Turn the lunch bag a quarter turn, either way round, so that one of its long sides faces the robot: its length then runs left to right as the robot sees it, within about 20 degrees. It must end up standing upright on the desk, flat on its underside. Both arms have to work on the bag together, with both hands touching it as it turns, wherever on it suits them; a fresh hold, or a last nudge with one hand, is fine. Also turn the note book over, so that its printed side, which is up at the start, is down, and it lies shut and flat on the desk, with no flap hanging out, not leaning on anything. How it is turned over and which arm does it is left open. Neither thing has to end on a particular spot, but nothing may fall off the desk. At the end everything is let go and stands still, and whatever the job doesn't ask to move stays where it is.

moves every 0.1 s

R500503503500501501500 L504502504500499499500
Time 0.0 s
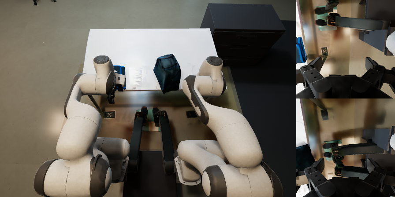C562 R572719370501600502496502400085e567638250 L446723371499600498497497400085e442638255

R501505507501502502500 L507505508500499498500
R502511515502505504500 L516511518499497495500
R503518522502507506500 L525517528499496493500
R504527530502510509500 L537525541497494490500
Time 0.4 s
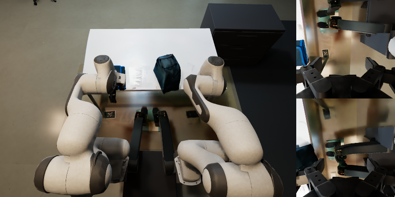C562 R572721373498600505493505400085e568637253 L450725375504600498499498400085e442636260

R505534537503513510500 L545531550496492488500
R506542545503516512500 L552536559495490486500
R507547551504518514500 L555540565494490485500
R508551555504519515500 L557542569494489484500
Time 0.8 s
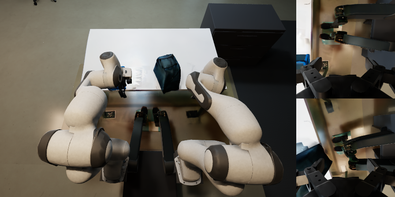C562 R574731386487598512478509403085e569633266 L464734389518598497507495400085e442631279

R509552558504519515500 L557543571494489484500
R509551560504518515500 L557544571494489484500
R508550563504517515500 L557543572495489484500
R507550564504517515500 L556543572495490484500
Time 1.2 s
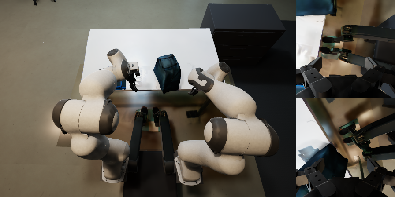C562 R577744401474594522457509410085e572630286 L481745407535594495517488402085e446631305

R506550565504516514500 L556543572496491484500
R501550562504515511500 L557544571497492484500
R497549559504513509500 L558544570497492485500
R491545552503510507500 L558544565498493487500
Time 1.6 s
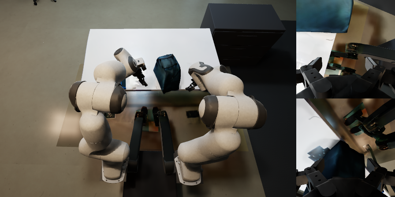C562 R577757417466589531442506419085e572633308 L498755424549587495524481405085e451639327

R488541547503508506500 L558543560499494488500
R485534539502506504500 L553538550500496491500
R484528532502504502500 L547534541500497493500
R485521523 L537526531500498495500
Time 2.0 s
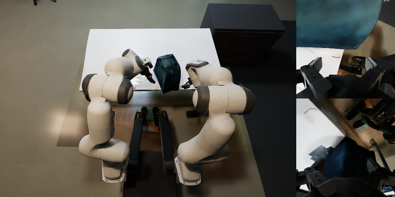C562 R573765426463586534437504423085e570637321 L511765435556583495526477406085e456648341

R486516517 L528519523501498497500
R491510511 L518512516
R496507508 L511506511
R499505505 L507503508
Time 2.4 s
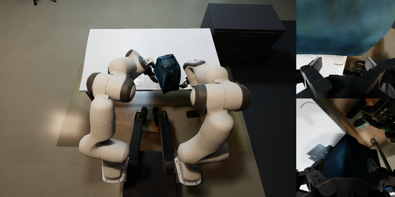C562 R570768429463586535436504423085e569639325 L517769439557582495525477406085e458653346

R500504504 L505502506
R500504504 L504503505
R500504504 L504504504
R500504503 L504504503
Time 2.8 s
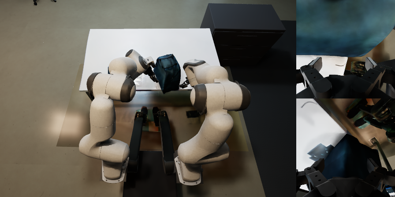C562 R570768430464586536436505423085e569640325 L518769440558581496526477406085e458653346

R499504502 L503503503
R499502501 L502502502
hold
hold
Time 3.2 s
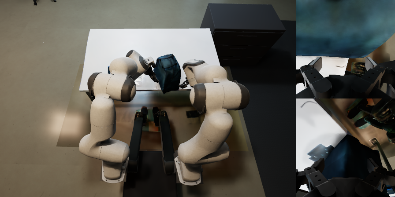C562 R570769430464586536436505423085e568640326 L519770440558581497527477407085e459654347

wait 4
R496500501 L503500500
R491501502 L506501501
R483502505 L513502503
R476504507 L518504505
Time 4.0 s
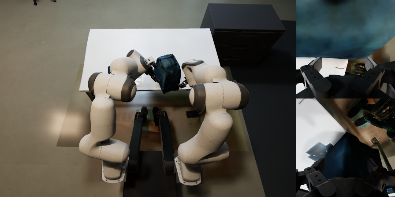C562 R568769431464586536436506423085e568640326 L520769441558581497527477407085e459654347

R473505508 L521506506
R473506508 L522507507
R478505506 L520507508
R483504503 L518506508
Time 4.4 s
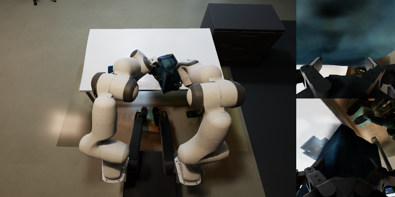C562 R561770433465586537437507423085e565641328 L526770442559581497527477407085e461656348

R486503501 L515505507
R485503499 L514505506
R487503499498498502500 L513505503498498500500
R490503500498495502500 L513505501497496500500
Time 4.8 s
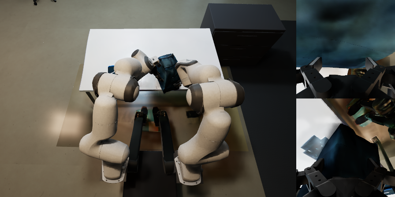C562 R560770434465586537437508423085e565641328 L528771443559581497529476407085e462657349

R494502503498491502500 L514504499495492499500
R497503504498487502500 L516504497494490499500
R500503505497483503500 L518503495495487499500
R502503505497481503500 L519503493497486499500
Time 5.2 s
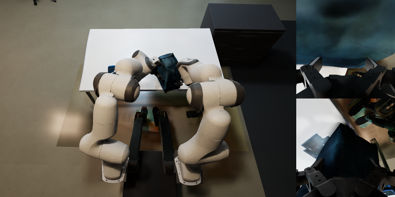C562 R562770436463586535443509418085e566642330 L530771443559580499538471412085e463657349

R502503506497480503500 L519502492499484499500
R502503506497479503500 L518501490499483499500
R501503507497477503500 L517498488500482500500
R502503508496476502500 L516495487500481500500
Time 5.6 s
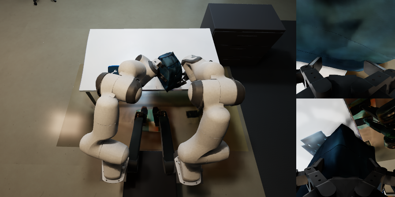C562 R566770439458586529456509411085e568644333 L534774443559580508550471419085e465657348

R503503510496475502500 L517492486500480500500
R504503512496474502500 L517490485499480500500
R503504513496474502500 L518489485499479500500
R502504513496474502500 L518489486499479500500
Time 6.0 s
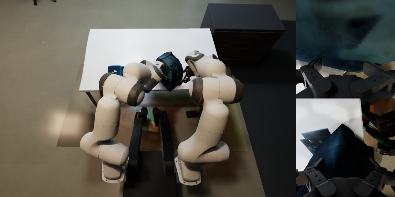C562 R570770444453586518478509403085e571649340 L539774441555580522569471434085e470656345

R502504513496474502500 L519489488500480499500
R501504512496474502500 L519489490500480499500
R501504512495473501500 L519489492500480499500
R502504513495473501500 L519490495500480499500
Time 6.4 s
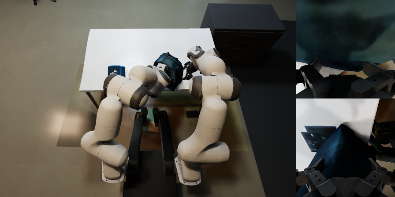C562 R571770450450586507501509400085e574656346 L543774439549581534582471451085e474656342

R502504513495474501500 L519491498500480499500
R502504513495475501500 L518493501501481499500
R502504512495477501500 L516494504501481500500
R502503511495478500500 L515496507501482500500
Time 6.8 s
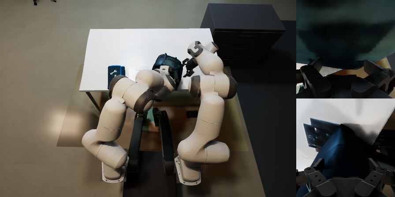C562 R571770456450586496523509403085e576665353 L547772437541581543590470470085e481657339

R503503510495479500500 L515497510501484500500
R504503508495481500500 L514498511502486501500
R506503504495485500500 L510498512502490501500
R507503502495487500500 L508499512502491501500
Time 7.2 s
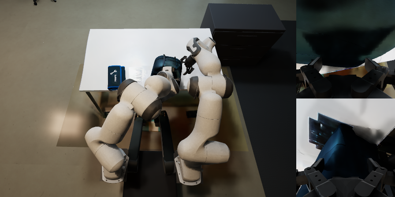C562 R570771461451586489538509408085e577674359 L551772437535581548594469484085e490659333

R507502500495488499500 L506499513502492501500
R508502499495488499500 L505499513502492501500
R508502499495489499500 L505499513502492501500
R508502498495489499500 L506499512501492501500
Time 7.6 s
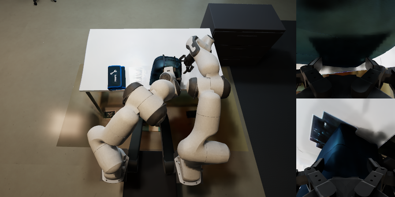C562 R570771464452586484546510412085e578680362 L552772439530580552595469492085e495661329

R509502496495491499500 L504499511501495502500
R510501493495494498500 L503500510
R511501491495496498500 L501500509
R511501490495497498500 L500500508
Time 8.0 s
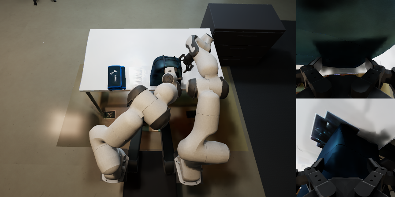C562 R569771465452586482549510414085e579685363 L554772439528580554595470496085e499663326

R511501489495497498500 L499500507
R511501488495497498500 L499500507
R510501489495498498500 L498500506
R508501490496499499500 L498500506
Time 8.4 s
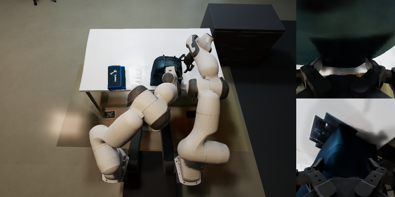C562 R571771465453586481551509414085e579686364 L554771440528580553595470495085e499663326

R506501490496499499500 L497500506
R505501490496499499500 L497500506
R505501490496499499500 L497500506
R505501490496499499500 L497500506
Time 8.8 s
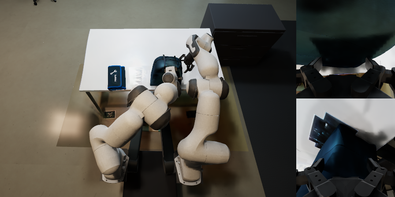C562 R571771465453586480551508415085e580687364 L554771440528580553595471495085e500663326

R507501492496499499500 L497500503
R509500493496500499500 L497499500
R515500498496500499500 L496499493
R519500502497500499500 L495498486
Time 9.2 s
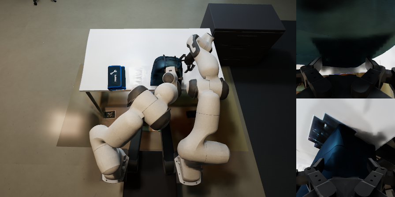C562 R573771465453586479552507415085e580688364 L555771439528580553595471494085e499663326

R525499502498500498500 L485497478
R529498502500499496500 L476496469
R531496492504498493500 L458495464500500500490
R523495490504497494500 L463493469499501500490
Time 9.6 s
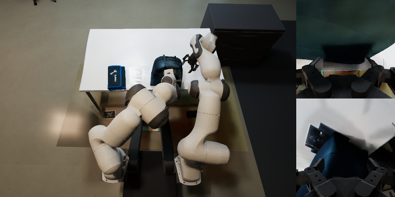C562 R580771465456587478554506416085e583690364 L550773435526580554596471497078e496661328

R524492479507496491500 L452489470499502500493
R524489464510495489500 L437485473499503500490
R521488458509495489500 L447486475500503501490e430468519
R521485439510494487500 L432485476500504502494e420468516
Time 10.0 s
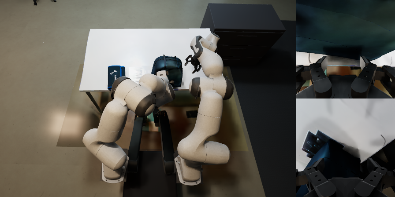C562 R588770462465593485559509420085e581678360 L537774433527580553595469499065e480655337

R515488440507496489500 L448485479501505502500
R517490426509494486500 L437487478501505503490
R512494433507496489500 L455489479501505503490
R516492423511493486500 L442490477501504502493
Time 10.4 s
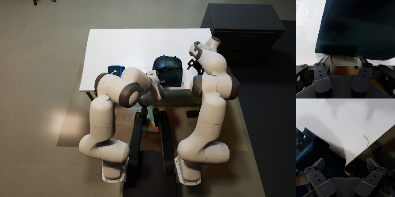C562 R592768449477597490565507425085e576660349 L520773432528580552595469498055e462651342

R508489419514490483500 L434490482502503502489
R500487414516488481500 L422491488502502502489e440481486
R476487416515485480492 L418493502501502503478e444486488
R457489421513484480492 L422495513501502503486
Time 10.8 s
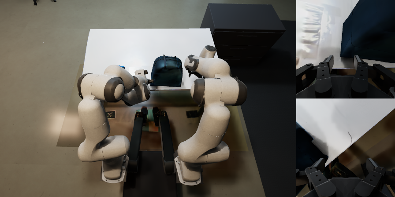C562 R592767433499600500577501436080e571645334 L498772435527580554595469498037e446649343

R436492433511483480488 L436496529500503502473
R422496444510483481494 L448497542500504501483
R414498453509483482488 L454500555499505500476
R413500459509483482493 L455504565499506499482
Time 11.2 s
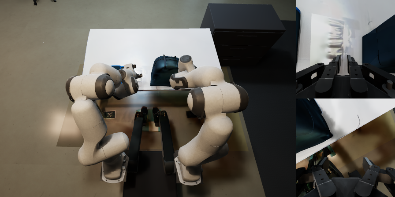C562 R572767421519598507586486451069e565638321 L480772446526581553595470499014e436650344

R413501463509483483488 L451509568498507498486
R415501466508483483493 L447512569497508497495
R417502466507483482488 L443514567496509496500
R420501467506484481493 L441514566496510495500
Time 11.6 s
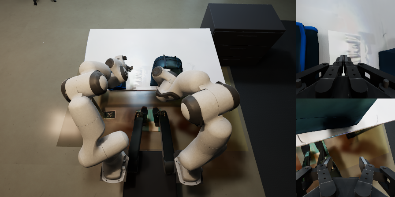C562 R540768412538590521591469472052e555637317 L460775468530583547594467498001e425660351

R422503473507483481489 L440513566495511495500
R424505481507481480493 L440512566495511494500
R427509490508478480489 L442511566496510494499
R429512496508476480494 L445510567497510493499
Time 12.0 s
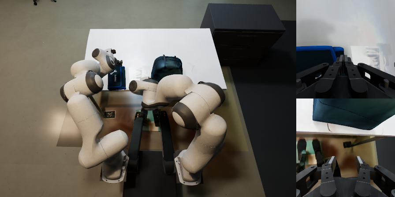C562 R515768406548579537587451492039e545640317 L439779484537585537592461496001e416674358

R431515503508473481490 L453509561498509494499
R433517507508471481494 L460509556499509494499
R435518510508470481489 L473506546500507496499
R435518510508469481494 L482502540502506497499
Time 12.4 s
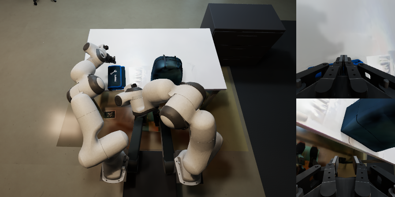C562 R494771407547566558574435514028e533647321 L426783496544585529590456494001e414693365

R434517510508468481489 L491496531503505499499
R433516510507467480494 L498494522504505499499
R433515509507466480490 L502492515504504500499
R433515509507466480495 L504491510504504500499
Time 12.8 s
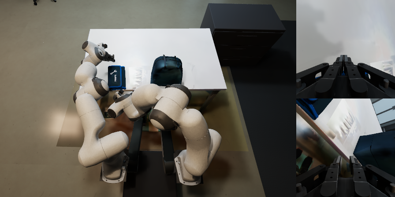C562 R473776411534554577552421532016e522655323 L424785501545584530589455493001e417704368

R433515509508466480490 L504490507503504500499
R433515509508466480495 L504490505503504500499
R435516509508467481490 L503491504503503500499
R436518509507468482495 L503494502502502500499
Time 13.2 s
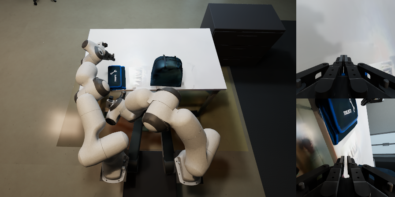C562 R452779413513542590522410539006e514664324 L424782502545584530589456490001e418705368

R442522511505470485493 L503497500
R447526512504472487500 L502499499
R457529514502475491500
R463531515501478493500
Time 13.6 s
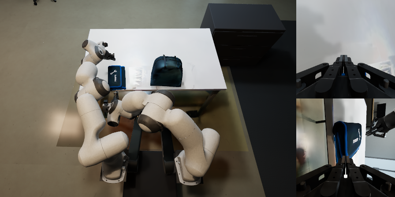C562 R437785417492536593500407537001e509672326 L425782503545584531589456489001e418705368

R472530514499482496500
R477528512499486498500
R484523508498490499499
R489518506497492500499
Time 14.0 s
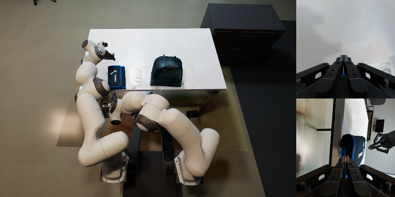C562 R430791421481536592491407534001e507679329 L424782503545584531589456489001e418705368

R493513502497495501499
R497509501497497501499
R499506499497498502499
R501505498497498502499
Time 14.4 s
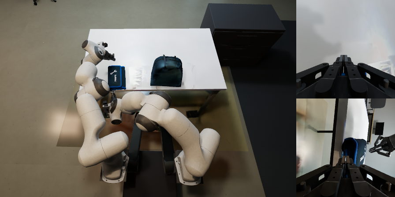C562 R429793422479535591490407534001e506681330 L424782502546584530589455489001e418705368

R502505497497498502499
R502505497497499501499
R503504498497499501499
R502503498
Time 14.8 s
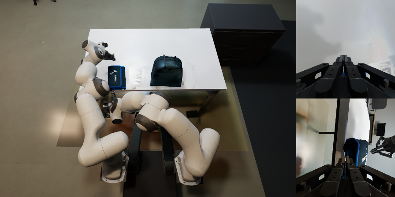C562 R429794422478537590490407536001e506681330 L425782502546584530589455489001e418705368

R502501498
R501500498
R501499498
R501499498
R501499498
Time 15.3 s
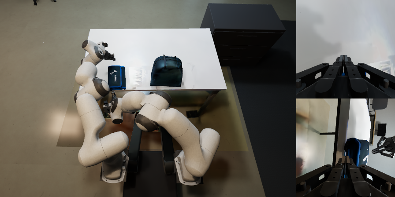C562 R429794422477538590491407537001e506681330 L425782502546584530589455489001e418705368

R501499498
R501499498
R501499499
R501498499
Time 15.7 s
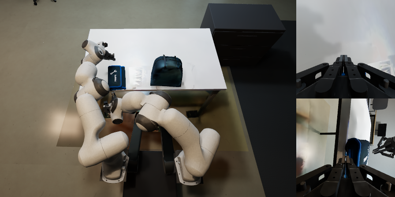C562 R429795422477538590491408537001e506681330 L425782502546584530589455489001e418704368

R501498500
R501497500
R501497500
R501498500
R500498500
R500498500
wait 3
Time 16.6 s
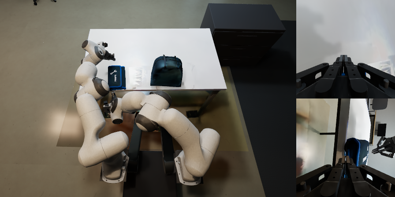C562 R429794422477538590491407537001e506681330 L425782502546584531589455489001e417704368

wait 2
R500500503 L502505499
R499500506 L503509499
R498500511 L506517497498500500499
R497500516 L508524496
R495500520 L510529496498499499499
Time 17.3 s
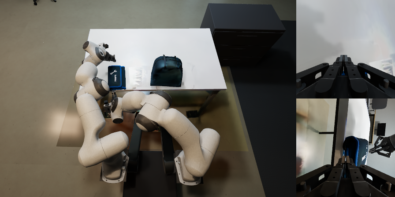C562 R430793424478537590491407536001e507681330 L426786501546584529589455489001e417704368

R493501522 L511532497
R492504521 L511529497499498499499
R492507519 L510524496
R492510516 L508515494
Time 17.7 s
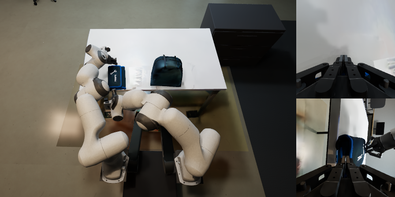C562 R430791427478536590493407536001e507681331 L428792499546585528589455491001e417705368

R492511513 L506509492
R491510513 L505504489
R491508514 L505500486
R491499515 L506498485
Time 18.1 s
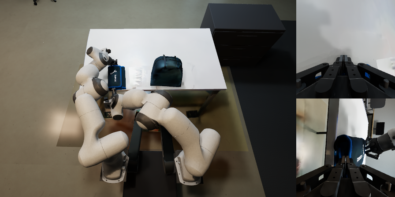C562 R430791429478536590493407536001e507682332 L429795497544585529590456492001e416703367

R492492516 L508499483
R493482513 L509500483498501497499
R495473510 L510502483497502497499
R496475509 L510503481496502496499
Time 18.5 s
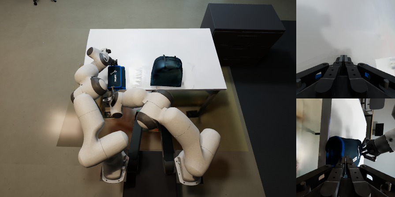C562 R428786432476536590492407535001e508681332 L429794496543585532590458492001e415699366

R498482506 L511505480495502496499
R501495500498501498499 L513506473493502495499
R503505494497501497499 L516507467490502495499
R504510490497501497499 L519508460488502494499
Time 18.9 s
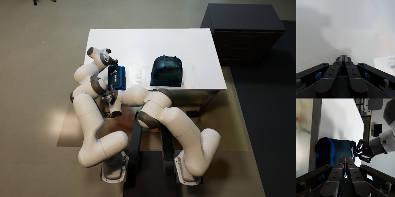C562 R427782432476535590492406534001e509678332 L430793496542585532590458491001e415697366

R503509487497501497499 L521510453485502494499
R502508484498501498499 L522512449483502493499
R502507482 L522515445482502493499
R503507479 L521517444482502493499
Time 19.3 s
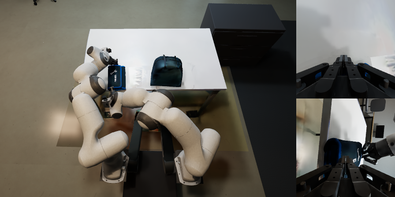C562 R427785428475537589490407536001e509678330 L430790495542585532591459491001e415694365

R504508477 L520520444482502493499
R505508475500503500499 L519522443482502493499
R505509474500503500499 L518524442482502493499
R506512472500503500499 L518526442482502493499
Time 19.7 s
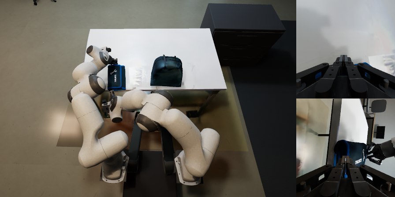C562 R427788420475538589489407536001e507677328 L430788494542585532591459491001e415692365

R506515471500503500499 L517527442482502492499
R510516476500504501540 L517527444482502492499
R513516482501504501540 L516526447482502492499
R514510492505506501540 L514519455482502493499
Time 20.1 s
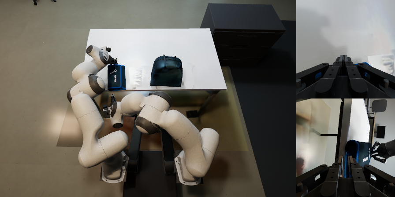C562 R429792413476537590490407536018e506676325 L430787494542585532591459491001e414691364

R513505500509507502540 L511511463482502493499
R508502503513509503540 L507503471482502493499
R503503503516510503540 L502496479483502493499
R501506502517511503540 L485489478485502494514
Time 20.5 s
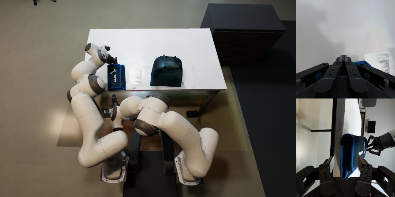C562 R432790413481525595494403524054e504678323 L429784493545586526589456493003e414691364

R499508502518511504536 L467484477488502496512
R497510504517511504527 L448479474490501497525
R497510507517511504518 L435473470492501497517
R496511515513509503509 L428470465492502497531
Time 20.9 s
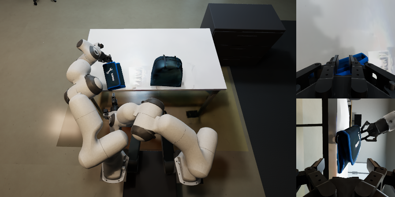C562 R433790412488507599498400507085e499685320 L415776491545586525589455497026e410690362

R496511521510508502500 L428469462492503497524
R496510529506506502500 L433472459492506497531
R497509533504505501500 L440475461493507497522
R497509534502505501500 L443474466495506497529
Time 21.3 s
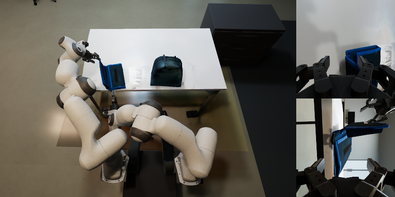C562 R432789418491500600500400500085e497692321 L390766483544587522589455499060e403689358

R496511534500504500500 L442470472496505497521
R496514530499503500500 L451471480498505497521e495540508
R495515527498503499500 L459476487499504497512
R495516519498502498500 L478488499501503497505
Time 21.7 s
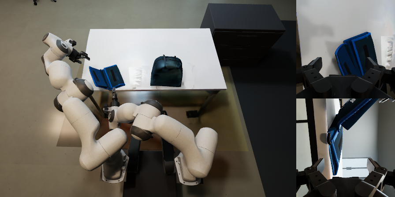C562 R433789425493498600502400498085e498695323 L372756474545588516589455500085e400692357

R494515513498501498500 L496499508503502497500
R495515509498501497500 L507506511503503497500
R495514507498501497500 L511507510503503497500
R496514507498501497500 L509504508502502497500
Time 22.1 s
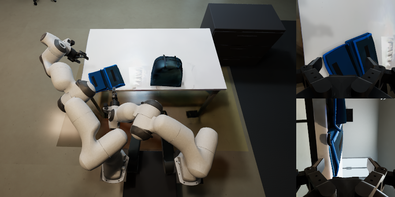C562 R432789427493498600501400499085e498696324 L371757475545588516589454499085e400699359

R496514507498501498500 L507501506502502497500
R497512506 L502498506503501498500
R497507505 L496493506504500499500e501510502
R498503503 L491488506504499500500e499503500
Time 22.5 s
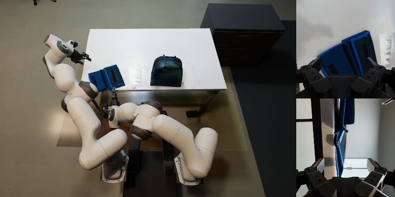C562 R432793428493500600500400500085e498699325 L375761475548586514587451497085e402704361

R498500501 L489484504504498501500
L490484502502498501500e498494498
R501499498 L492490500
R502499498 L497496500e499492499
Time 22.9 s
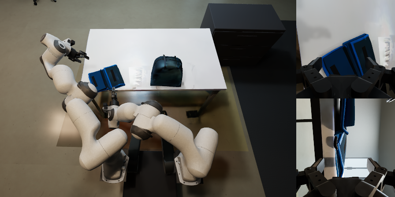C562 R431793428493500600500400500085e498700326 L372756476548586518588452496085e401705360

R503499499 Le500492499
R502499499 L504504501
R502499499 L504503501
R502498499 L503502501e500492499
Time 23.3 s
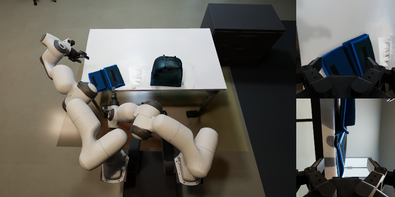C562 R431793428494500600500400500085e498700326 L372757476548586518587452497085e401706360

R502498499 Le500491499
R501498499
R501498499
R502498499
R501498499
R501498499 L498499499
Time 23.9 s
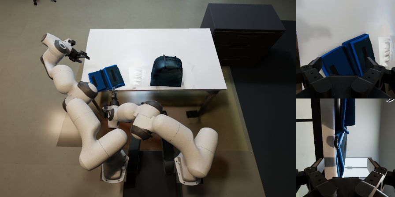C562 R431793428494500600500400500085e498700326 L373757476548586518587452497085e402706361

R502498499 L498499500
R502499499 L499498500e499491498
R501499499 L500498501e499491498
L501497501
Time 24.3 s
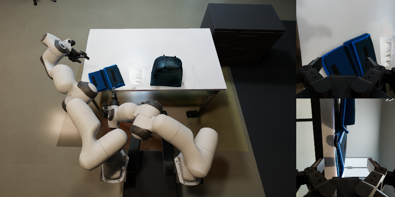C562 R431793428494500600500400500085e498699325 L372757476547587517588453498085e401705360

L502498501e499493499
Le499494499
hold
hold
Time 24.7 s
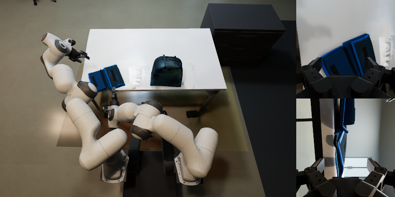C562 R431793428494500600500400500085e498699325 L373757476547586517588453497085e401704360

hold
hold
hold
hold
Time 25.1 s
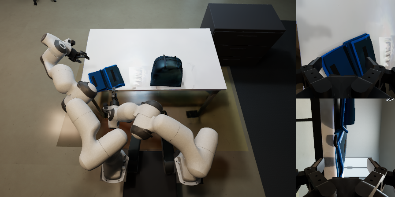C562 R431793428494500600500400500085e498699325 L372757476547586517588452498085e401704360

hold
hold
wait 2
R496500500 L499502498501504502500
R493500500500498500500 L498504496501507503500
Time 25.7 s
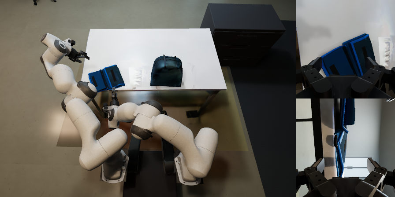C562 R431793428494500600500400500085e498699325 L373757476548586518588452496085e401704360

R483499500500496501500 L497510490502514506500
R474499500500494502500 L495515484502519509500
R463499501499491503500 L493521477503527514500e490458485
R454500501499488503500 L491524471503532517500
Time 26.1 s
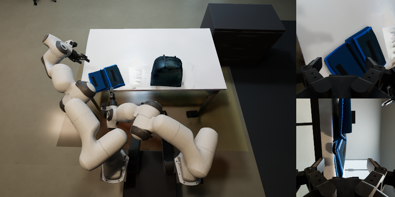C562 R426791427490501599502400502085e497700325 L371761474544589514588459477085e400700359

R450501503500487503500 L491524465503536518500
R449504504500487504500 L492523462503537519500
R449506504501487504500 L493523462503538519500
R448508504501487504500 L494523462504539519500
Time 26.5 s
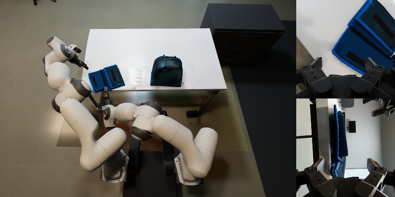C562 R415790427480502598504400503085e497702325 L369768467534594507582474449085e397690355

R448508504501487504500 L494523462504539519500
R448508504501487504500 L495523463504539519500
R452507505501487504500 L496523466504536518500
R456507506501488504500 L497523470504533516500
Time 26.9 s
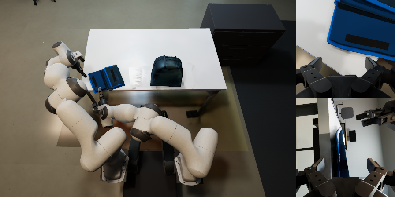C562 R401790426469502595507400504085e497709325 L366777457519598502561490421085e396679349

R466507507501491503500 L499526477503527513500e505478490
R473507508501493503500 L500528484503521511500e504487496
R482507507501495502500 L501532492502514508500
R488507506501496501500 L501534499501509506500
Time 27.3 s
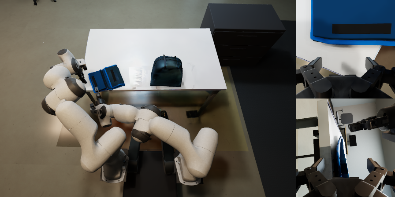C562 R394790426464502593510401505085e497715326 L366788450511599502543498410085e396675346

R492506506502496500500 L501532504501506505500
R493505505502497500500 L500531510501505504500
R494505505501497500500 L499526513501504504500
R494505505501497500500 L499522515501503503500
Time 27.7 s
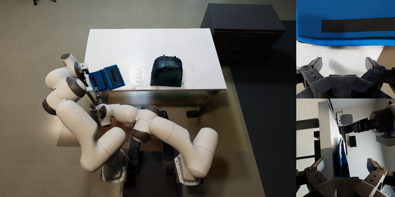C562 R393791427463501593510401505085e497717326 L367795448510599502541498409085e396677347

R495503505 L497514515501503503500
R496500504 L496508516501503503500
R496498502 L495504516502503504500
R497497500 L495503517502503504500
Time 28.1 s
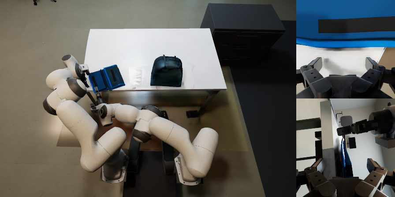C562 R392792428461500592509401504085e498720327 L367798447510599502540498409085e396678348

R498497499 L495503516501503504500
R499498499 L496503515501502503500
L496503515501502503500
L495502513
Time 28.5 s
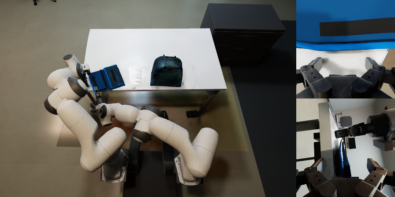C562 R392791428461500592510401504085e498721327 L368799449508600502538498408085e396679349

L494500510
L494499506
L496498502
L498498499
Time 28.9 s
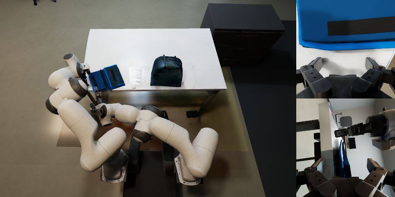C562 R392791428461500592510401504085e498721327 L366799452507600503538500407085e396682350

L501498498
L502498497
L502499497
L502499497
L502499497
L502499497
L502499497
L502499498
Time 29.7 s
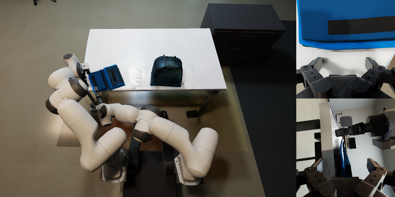C562 R392792428461500592510401504085e498721327 L366799452507600503538500408085e396682350

L502498498
L502498499
L502498499
L501498499
L501498499
L500498498
L500498498
L500498498
L500499498
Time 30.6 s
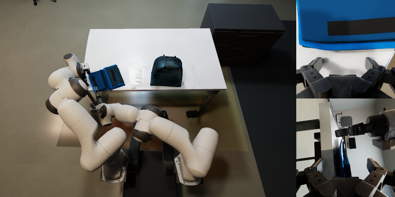C562 R392791428461500592510401505085e498720327 L366799452507600503538500408085e396681350

hold
hold
hold
hold
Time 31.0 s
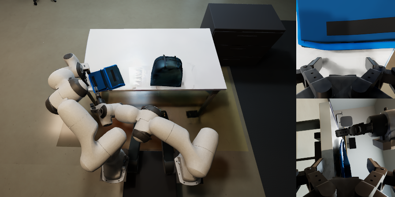C562 R392792428461501592510401505085e498720327 L366799451507600502538500408085e396681350

hold
hold
hold
hold
R501500499500500500460 L502500502
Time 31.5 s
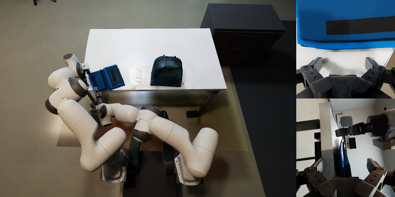C562 R392792428461501592510401505083e498720327 L366799451507600502538499408085e396681350

R501499498500500500460 L503500503
R501499498500500500460 L505500504
R501499498500500500460 L505501504
R501499499501500500460 L506501504
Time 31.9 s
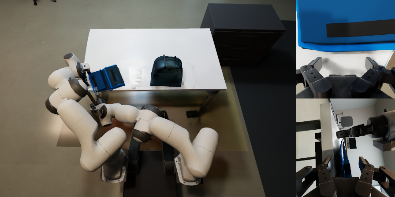C562 R392792427461501592509401505049e498719327 L367799452507600502538500408085e396681350

R501499499501501500460 L506501504
R502499500501501500460 L506501505
R502499500501501501466 L506501505
R502499500501501501475 L505501505
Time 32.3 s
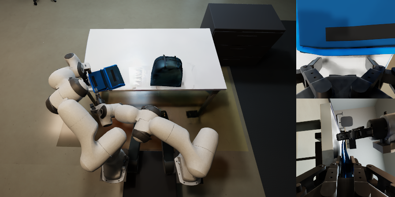C562 R392791427461501592509400504018e498719327 L369799452507600502538499408085e397681350

R502499500500501501482 L504501505
R502497499499500498482 L503501504
R502493499497499496482 L502501504500499500500
R501489500496499493490 L502501504
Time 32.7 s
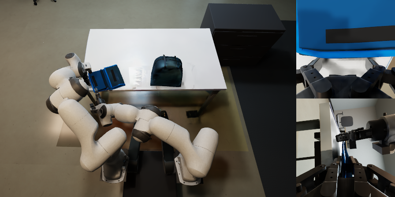C562 R392791427461502592508400505018e498717327 L370799453507600502538499408085e397681350

R501486500495499491490 L501501503
R503486500496501492490 L506501505
R506486500497502493490 L511501506500502500500
R510489500498504495490 L518502507500504501500
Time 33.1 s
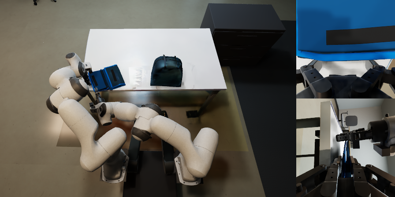C562 R393789427461507592502400509016e498712327 L371799453508600502538499408085e397681351

R514491500499505497490 L523502507500505501500
R518492500499507498490 L527501507500507501500
R521491500500508498490 L532501507501508500500
R523491499501510499490 L536501508501509500500
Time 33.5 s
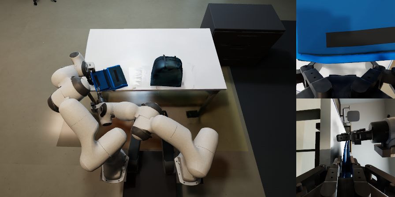C562 R399789427467509594501401510016e497707327 L378799454507600501533499406085e399680352

R525491499501510499490 L539501508501510500500
R526491498501511499490 L541501508501512500500
R526491498501511499490 L542502508502512500500
R526492498500511499490 L542502508502513500500
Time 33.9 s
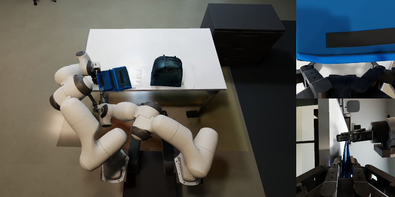C562 R407789427477509597502401510016e497703325 L389799455507600500525498403085e402678353

R526492497500510499490 L541502507502513500500
R524492497501510499490 L539502506502513500500
R522490497502509499490 L537500507502512500500
R519490498501509500490 L533500506502511500500
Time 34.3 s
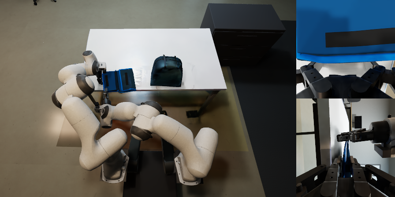C562 R415789426487510599502401511016e497700325 L400799456507600499515498401085e405677354

R517490498501508500490 L530500506502511500500
R513490499501507500490 L525500506503509500500
R511490499501505500490 L521500506503508500500
R505494500504504502490 L513501505503506500500
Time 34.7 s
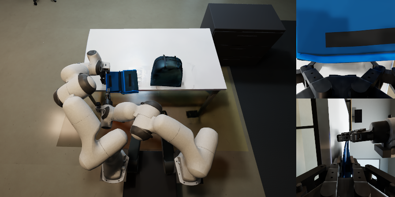C562 R419789425493510599503401510016e497698324 L407799456507600498509498400085e407676355

R501499500507503505490 L507501505503505499500
R498502501508502507490 L503500505502504499500
R497506501510501508490 L500501505502503500500e505499503
R496506503508501507490 L499501505502503500500e505499503
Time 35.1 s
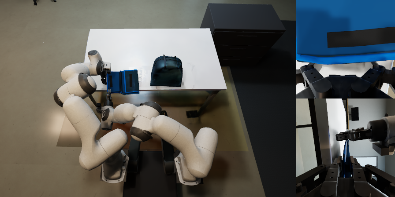C562 R421789424495506600506400506016e497699323 L408799456507600498507498400085e407676355

R494506505507500506490 L499501505502503500500
R494505506505500505540 L496498505502502499500
R494505507504499505540 L494496505502502499500
R494504507503499504540 L488491504
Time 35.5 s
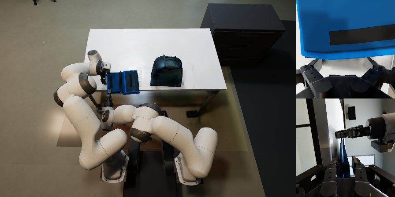C562 R422790423496503600507400503026e496701323 L407799456507600498506498400085e408676355

R492505505502499504540 L485487504
R495503505502498503540 L481480503503501497500
R499500504502498502540 L477474502503500496500
R516499504502499500533 L475465500503501493500
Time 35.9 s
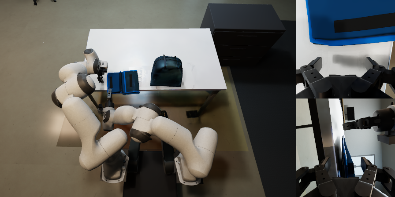C562 R422792424495501600509400502061e496703323 L402794457507600501505500400085e407674353

R531499505501499499524 L475458499503501490500
R545500505501499498515 L475453498504501489500
R554499504500499497506 L475451499504501488500
R559496502499499497500 L475451499504502488500
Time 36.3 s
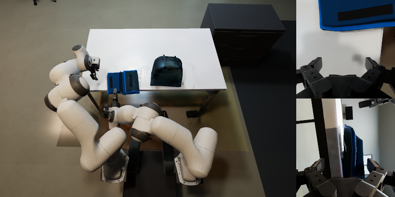C562 R435796427495498600507400498085e496702324 L392779456515599505506504400085e402668346

R560493500498499497500 L476451500505502487500
R560492498498500497500 L477452502505502487500
R561492498497500497500 L477452503505502487500
R561493497497500497500 L481460504505502488500
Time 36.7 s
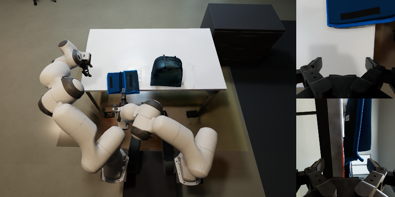C562 R452798429495498600503400498085e498696324 L384765455524597508506507400085e398665341

R560494497497499497500 L485468505504502490500
R551493497497500497500 L493481506503502492500e497504500
R541493496497500498500 L499490506502502494500e499504503
R524491495 L502496506502502495500
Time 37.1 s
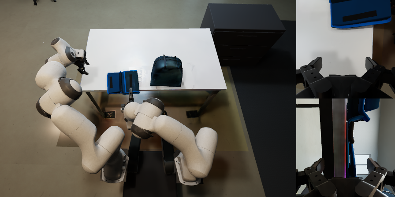C562 R465799429495498600499400498085e499692325 L381759455529595510506509401085e397665339

R512490495 L502498506501501496500
R505490495 L501498505501501497500
R503491496 L500498505501501497500
R503492496 L499499505
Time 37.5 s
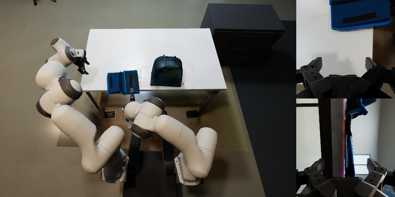C562 R468798429494498600499400498085e500690325 L382759455531594510505509401085e397665339

R503494496 L498499505
R502496497 L499501504
R502499498 L499502503
R501502500 L500503503
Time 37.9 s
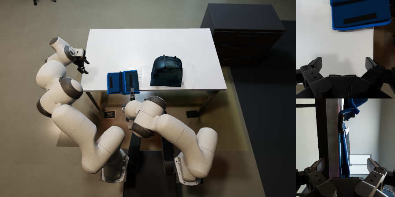C562 R468795428495500600500400500085e500687325 L381758456532594511505510401085e397665340

R501503501 L500503502
R500504502 L500502501
R499503501
R498503501
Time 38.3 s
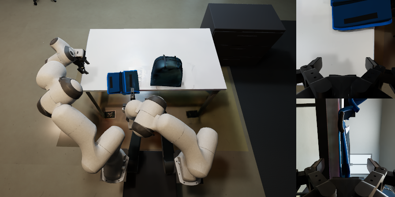C562 R469796428495500600500400500085e501687325 L381759456532594511505510401085e397666340

R498503501
R498503501
R498502501
R498501501
R498501502
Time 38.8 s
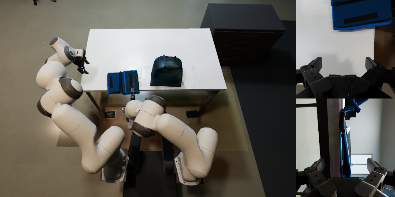C562 R469796428495501600500400501085e501687325 L381759456532594511505510401085e397666340

R499502502501498500460
R499503503501496500460
R500503503501495500460
R503504503501495500460
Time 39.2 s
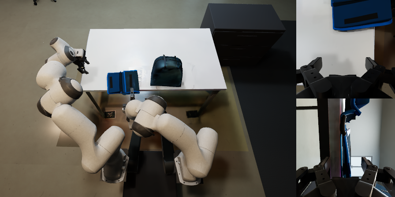C562 R468796428492501600499400501063e501687325 L381759457532594511505510401085e397666340

R504503502500497500460
R505503501500498500460
R504501500500499501460
R504501500500499501466
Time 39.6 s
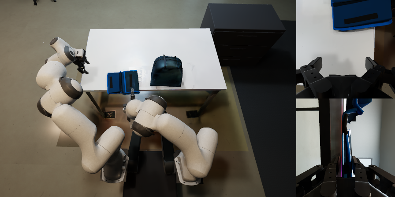C562 R468796429490500599499400500022e501687326 L381759457532594511505510401085e397666340

R504501500500499501475
R504504499500498501482
R505500499500498495483
R506495499501499490483
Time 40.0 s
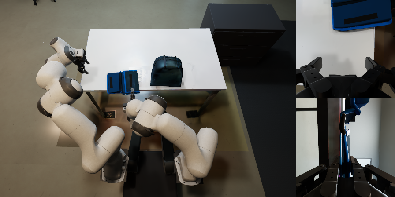C562 R468796429489500599498400500017e501687326 L381759457532594511505510401085e397666340

R507488499502499481490
R508480499503499475490
R509471499504500468490
R511462499506500463490
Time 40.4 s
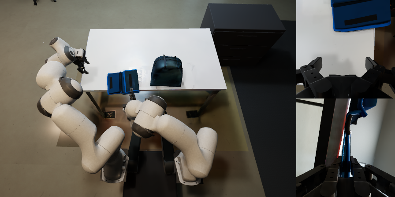C562 R467793429488500599476403497017e501685324 L381759457532594511505510401085e397666340

R512457498506501458490
R514454497507501455490
R514453495507502451490
R515453494508502449490
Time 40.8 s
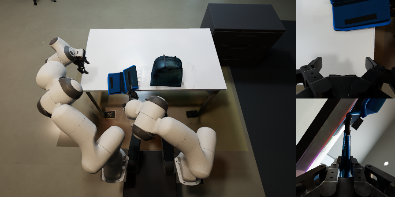C562 R467784429487501599436424492017e502678319 L381759457532594511505510401085e397666340

R514454492508503447490
R514456491508504446490
R513461491508505446490
R512464490508507445490
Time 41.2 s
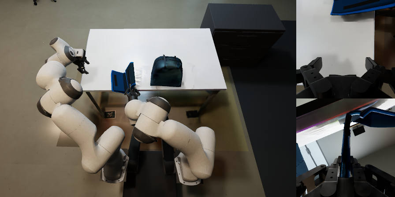C562 R467776428487502599408462488016e503672315 L381759456532594511505510401085e397666340

R511471491508507445490
R509476493507507445490
R507482495506506446490
R506487497505506447490
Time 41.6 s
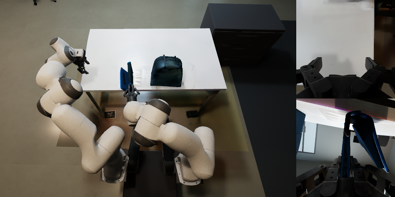C562 R467774426491505600404524490016e503670310 L381759456532594511505510401085e397666340

R505493499505505450490
R503497501505504452490
R501502503505503455490
R500508505506502457490
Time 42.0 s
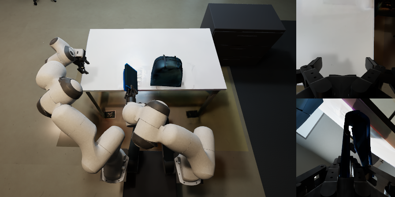C562 R466776424494508600426567490016e502670309 L381759456532594511505510401085e397666340

R500511506506502462490
R500513507506502466490
R501512507506502471490
R502510507505503476490
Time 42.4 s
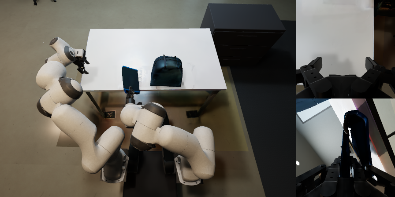C562 R464781424494507600454588491016e499675308 L381759456532594511505510401085e397666340

R503508507504503483515
R504508507502504489515
R504509507499504493515
R502509507497503494507
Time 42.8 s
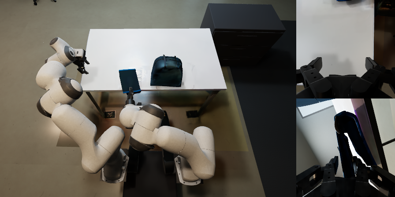C562 R464785424495509599465593490031e497678308 L381759456532594511505510401085e397666340

R498504507496502496500
R497504507495502496500
R499503502495503497500
R501502497494503498500
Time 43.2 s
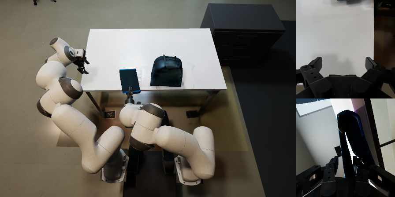C562 R463785425495512599468594487031e497678309 L381759456532594511505510401085e397666340

R502502489493503499500
R503502482492503500500
R503502474492502500505
R504501467491502499505
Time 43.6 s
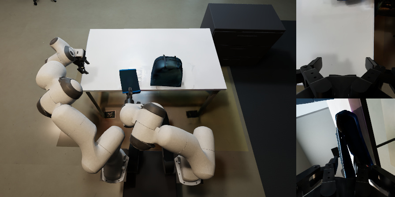C562 R463786423496518598468593481034e499676309 L381759456532594511505510401085e397666340

R505500468493502499508
R506501471494502499500
R507499478496503499500
R507500482497503499500
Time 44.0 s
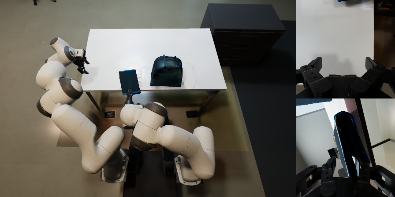C562 R462786419496522597469592478040e500672308 L381759456532594511505510401085e397666340

R507500484497503499500
R506500485498502500500
R506500486498502500500
R506500486498502500500
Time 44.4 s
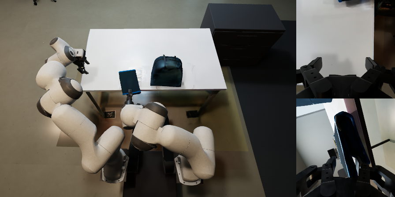C562 R463786418496523597468592477040e500672307 L381759456532594511505510401085e397666340

R505500487
R504500490
R503501493
R503501495
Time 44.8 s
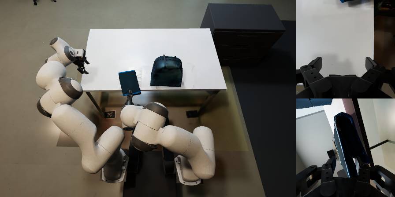C562 R463786416497524597468592476040e501671306 L381759456532594511505510401085e397666340

R502501497
R502501497
R502501498
R502501498
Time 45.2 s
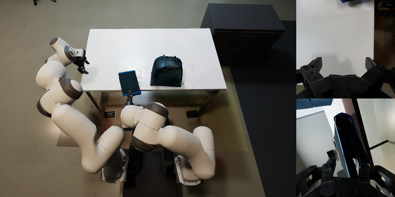C562 R464786415497524597468592476040e501670306 L381759456532594511505510401085e397666340

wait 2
R501501501
R500501503
R500502507499500499500
R499503511498500499500
R498503518497500500500
R497503526495501500500
R495503534494501500500
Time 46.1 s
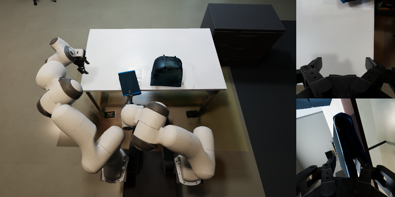C562 R464787416497528596469591473040e502670308 L381759456532594511505510401085e397666340

R494502541494500500500
R494501546495500500500
R493499549496500500500
R492497552497500500500
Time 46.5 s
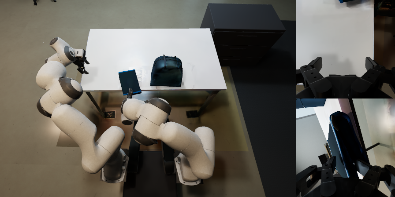C562 R463788422498537593468588465040e503670313 L381759456532594511505510401085e397666340

R490497553498499500500
R489497552498499500500
R490497552498499499500
R491498548498500499500
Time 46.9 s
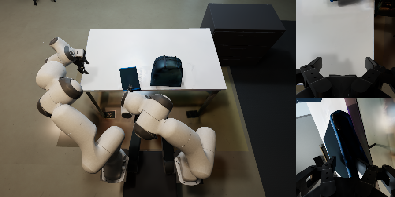C562 R462788431498542591469586459040e505672319 L381759456532594511505510401085e397666340

R492498545497500500500
R493499537
R495498532499500500500
R497498522
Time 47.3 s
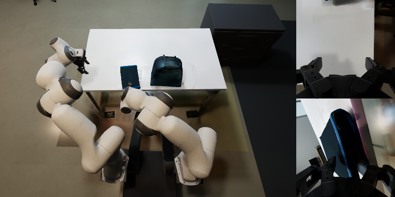C562 R461788435498547588468584455040e506673323 L381759456532594511505510401085e397666340

R498498515
R499497507
R501497500
R502496493
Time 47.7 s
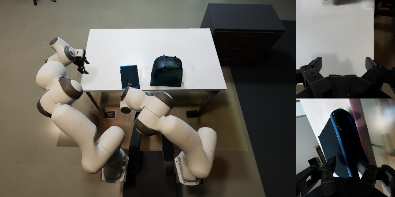C562 R460789435498548588469583454040e506673322 L381759456532594511505510401085e397666340

R504496486
R504495479
R505495474
R507491469501501500514
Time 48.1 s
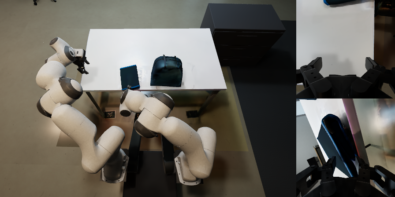C562 R460789427497548587470583453042e506670319 L381759456532594511505510401085e397666340

R508480473503501501513
R509469477504502501527
R511463478504503501518
R512463481504503501529
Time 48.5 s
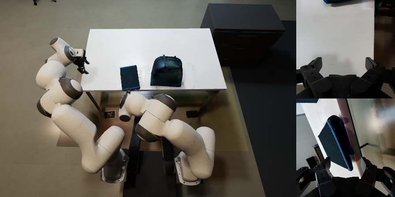C562 R459785417496549587470583452066e508664314 L381759456532594511505510401085e397666340

R512464482505502500522
R512472491505502500515
R511478498504502499506
R510484506504502499500
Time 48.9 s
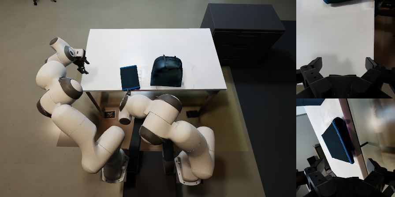C562 R460779410496549587469582452085e512657310 L381759456532594511505510401085e397666340

R509488511505502499500
R507489513505502499500
R506490513505502499500
R504490513505502499500
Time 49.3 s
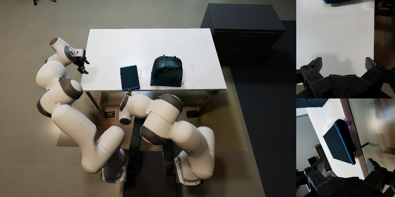C562 R461778411497548588469583454085e513656309 L381759456532594511505510401085e397666340

R503491511504502499500
R502494509
R500497505
R498499503
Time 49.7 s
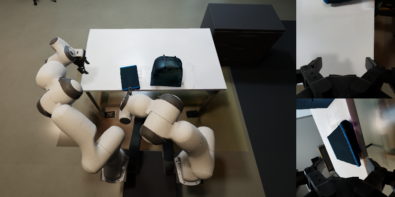C562 R463776413499545589469585456085e513656310 L381759456532594511505510401085e397666340

R497500502
R497500501
R498501501
R498502501
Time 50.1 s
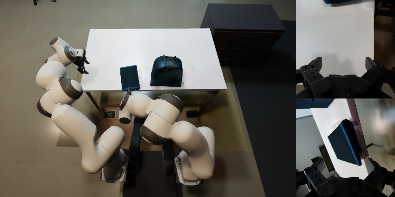C562 R462776413499545589469585457085e513656310 L381759456532594511505510401085e397666340

R499502500
R499502500
R499502500
R499502500
R499502500
R499502500
R499502500
R499502500
R499502500
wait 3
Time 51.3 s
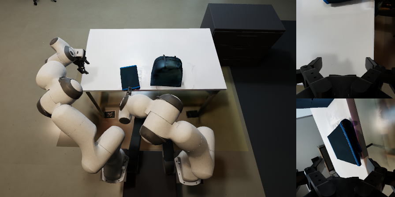C562 R462776413499545589469585457085e513657310 L381759456532594511505510401085e397666340

hold
hold
hold
hold
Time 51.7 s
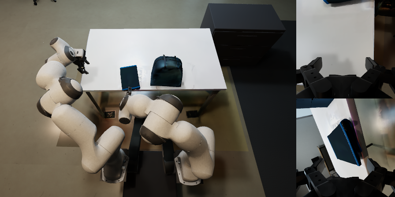C562 R462776413499545589469585457085e513657310 L381759456532594511505510401085e397666340

hold
hold
hold
hold
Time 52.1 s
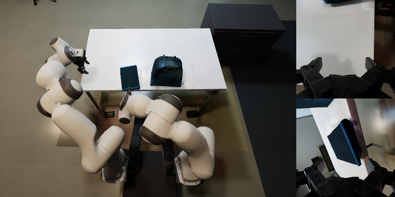C562 R462776413499545589469585457085e513657310 L381759456532594511505510401085e397666340

hold
hold
hold
hold
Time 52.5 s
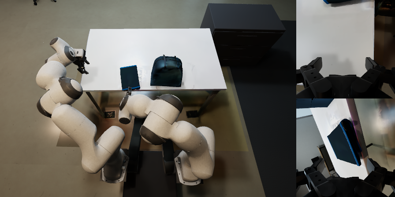C562 R462776413499545589469585457085e513657310 L381759456532594511505510401085e397666340

done
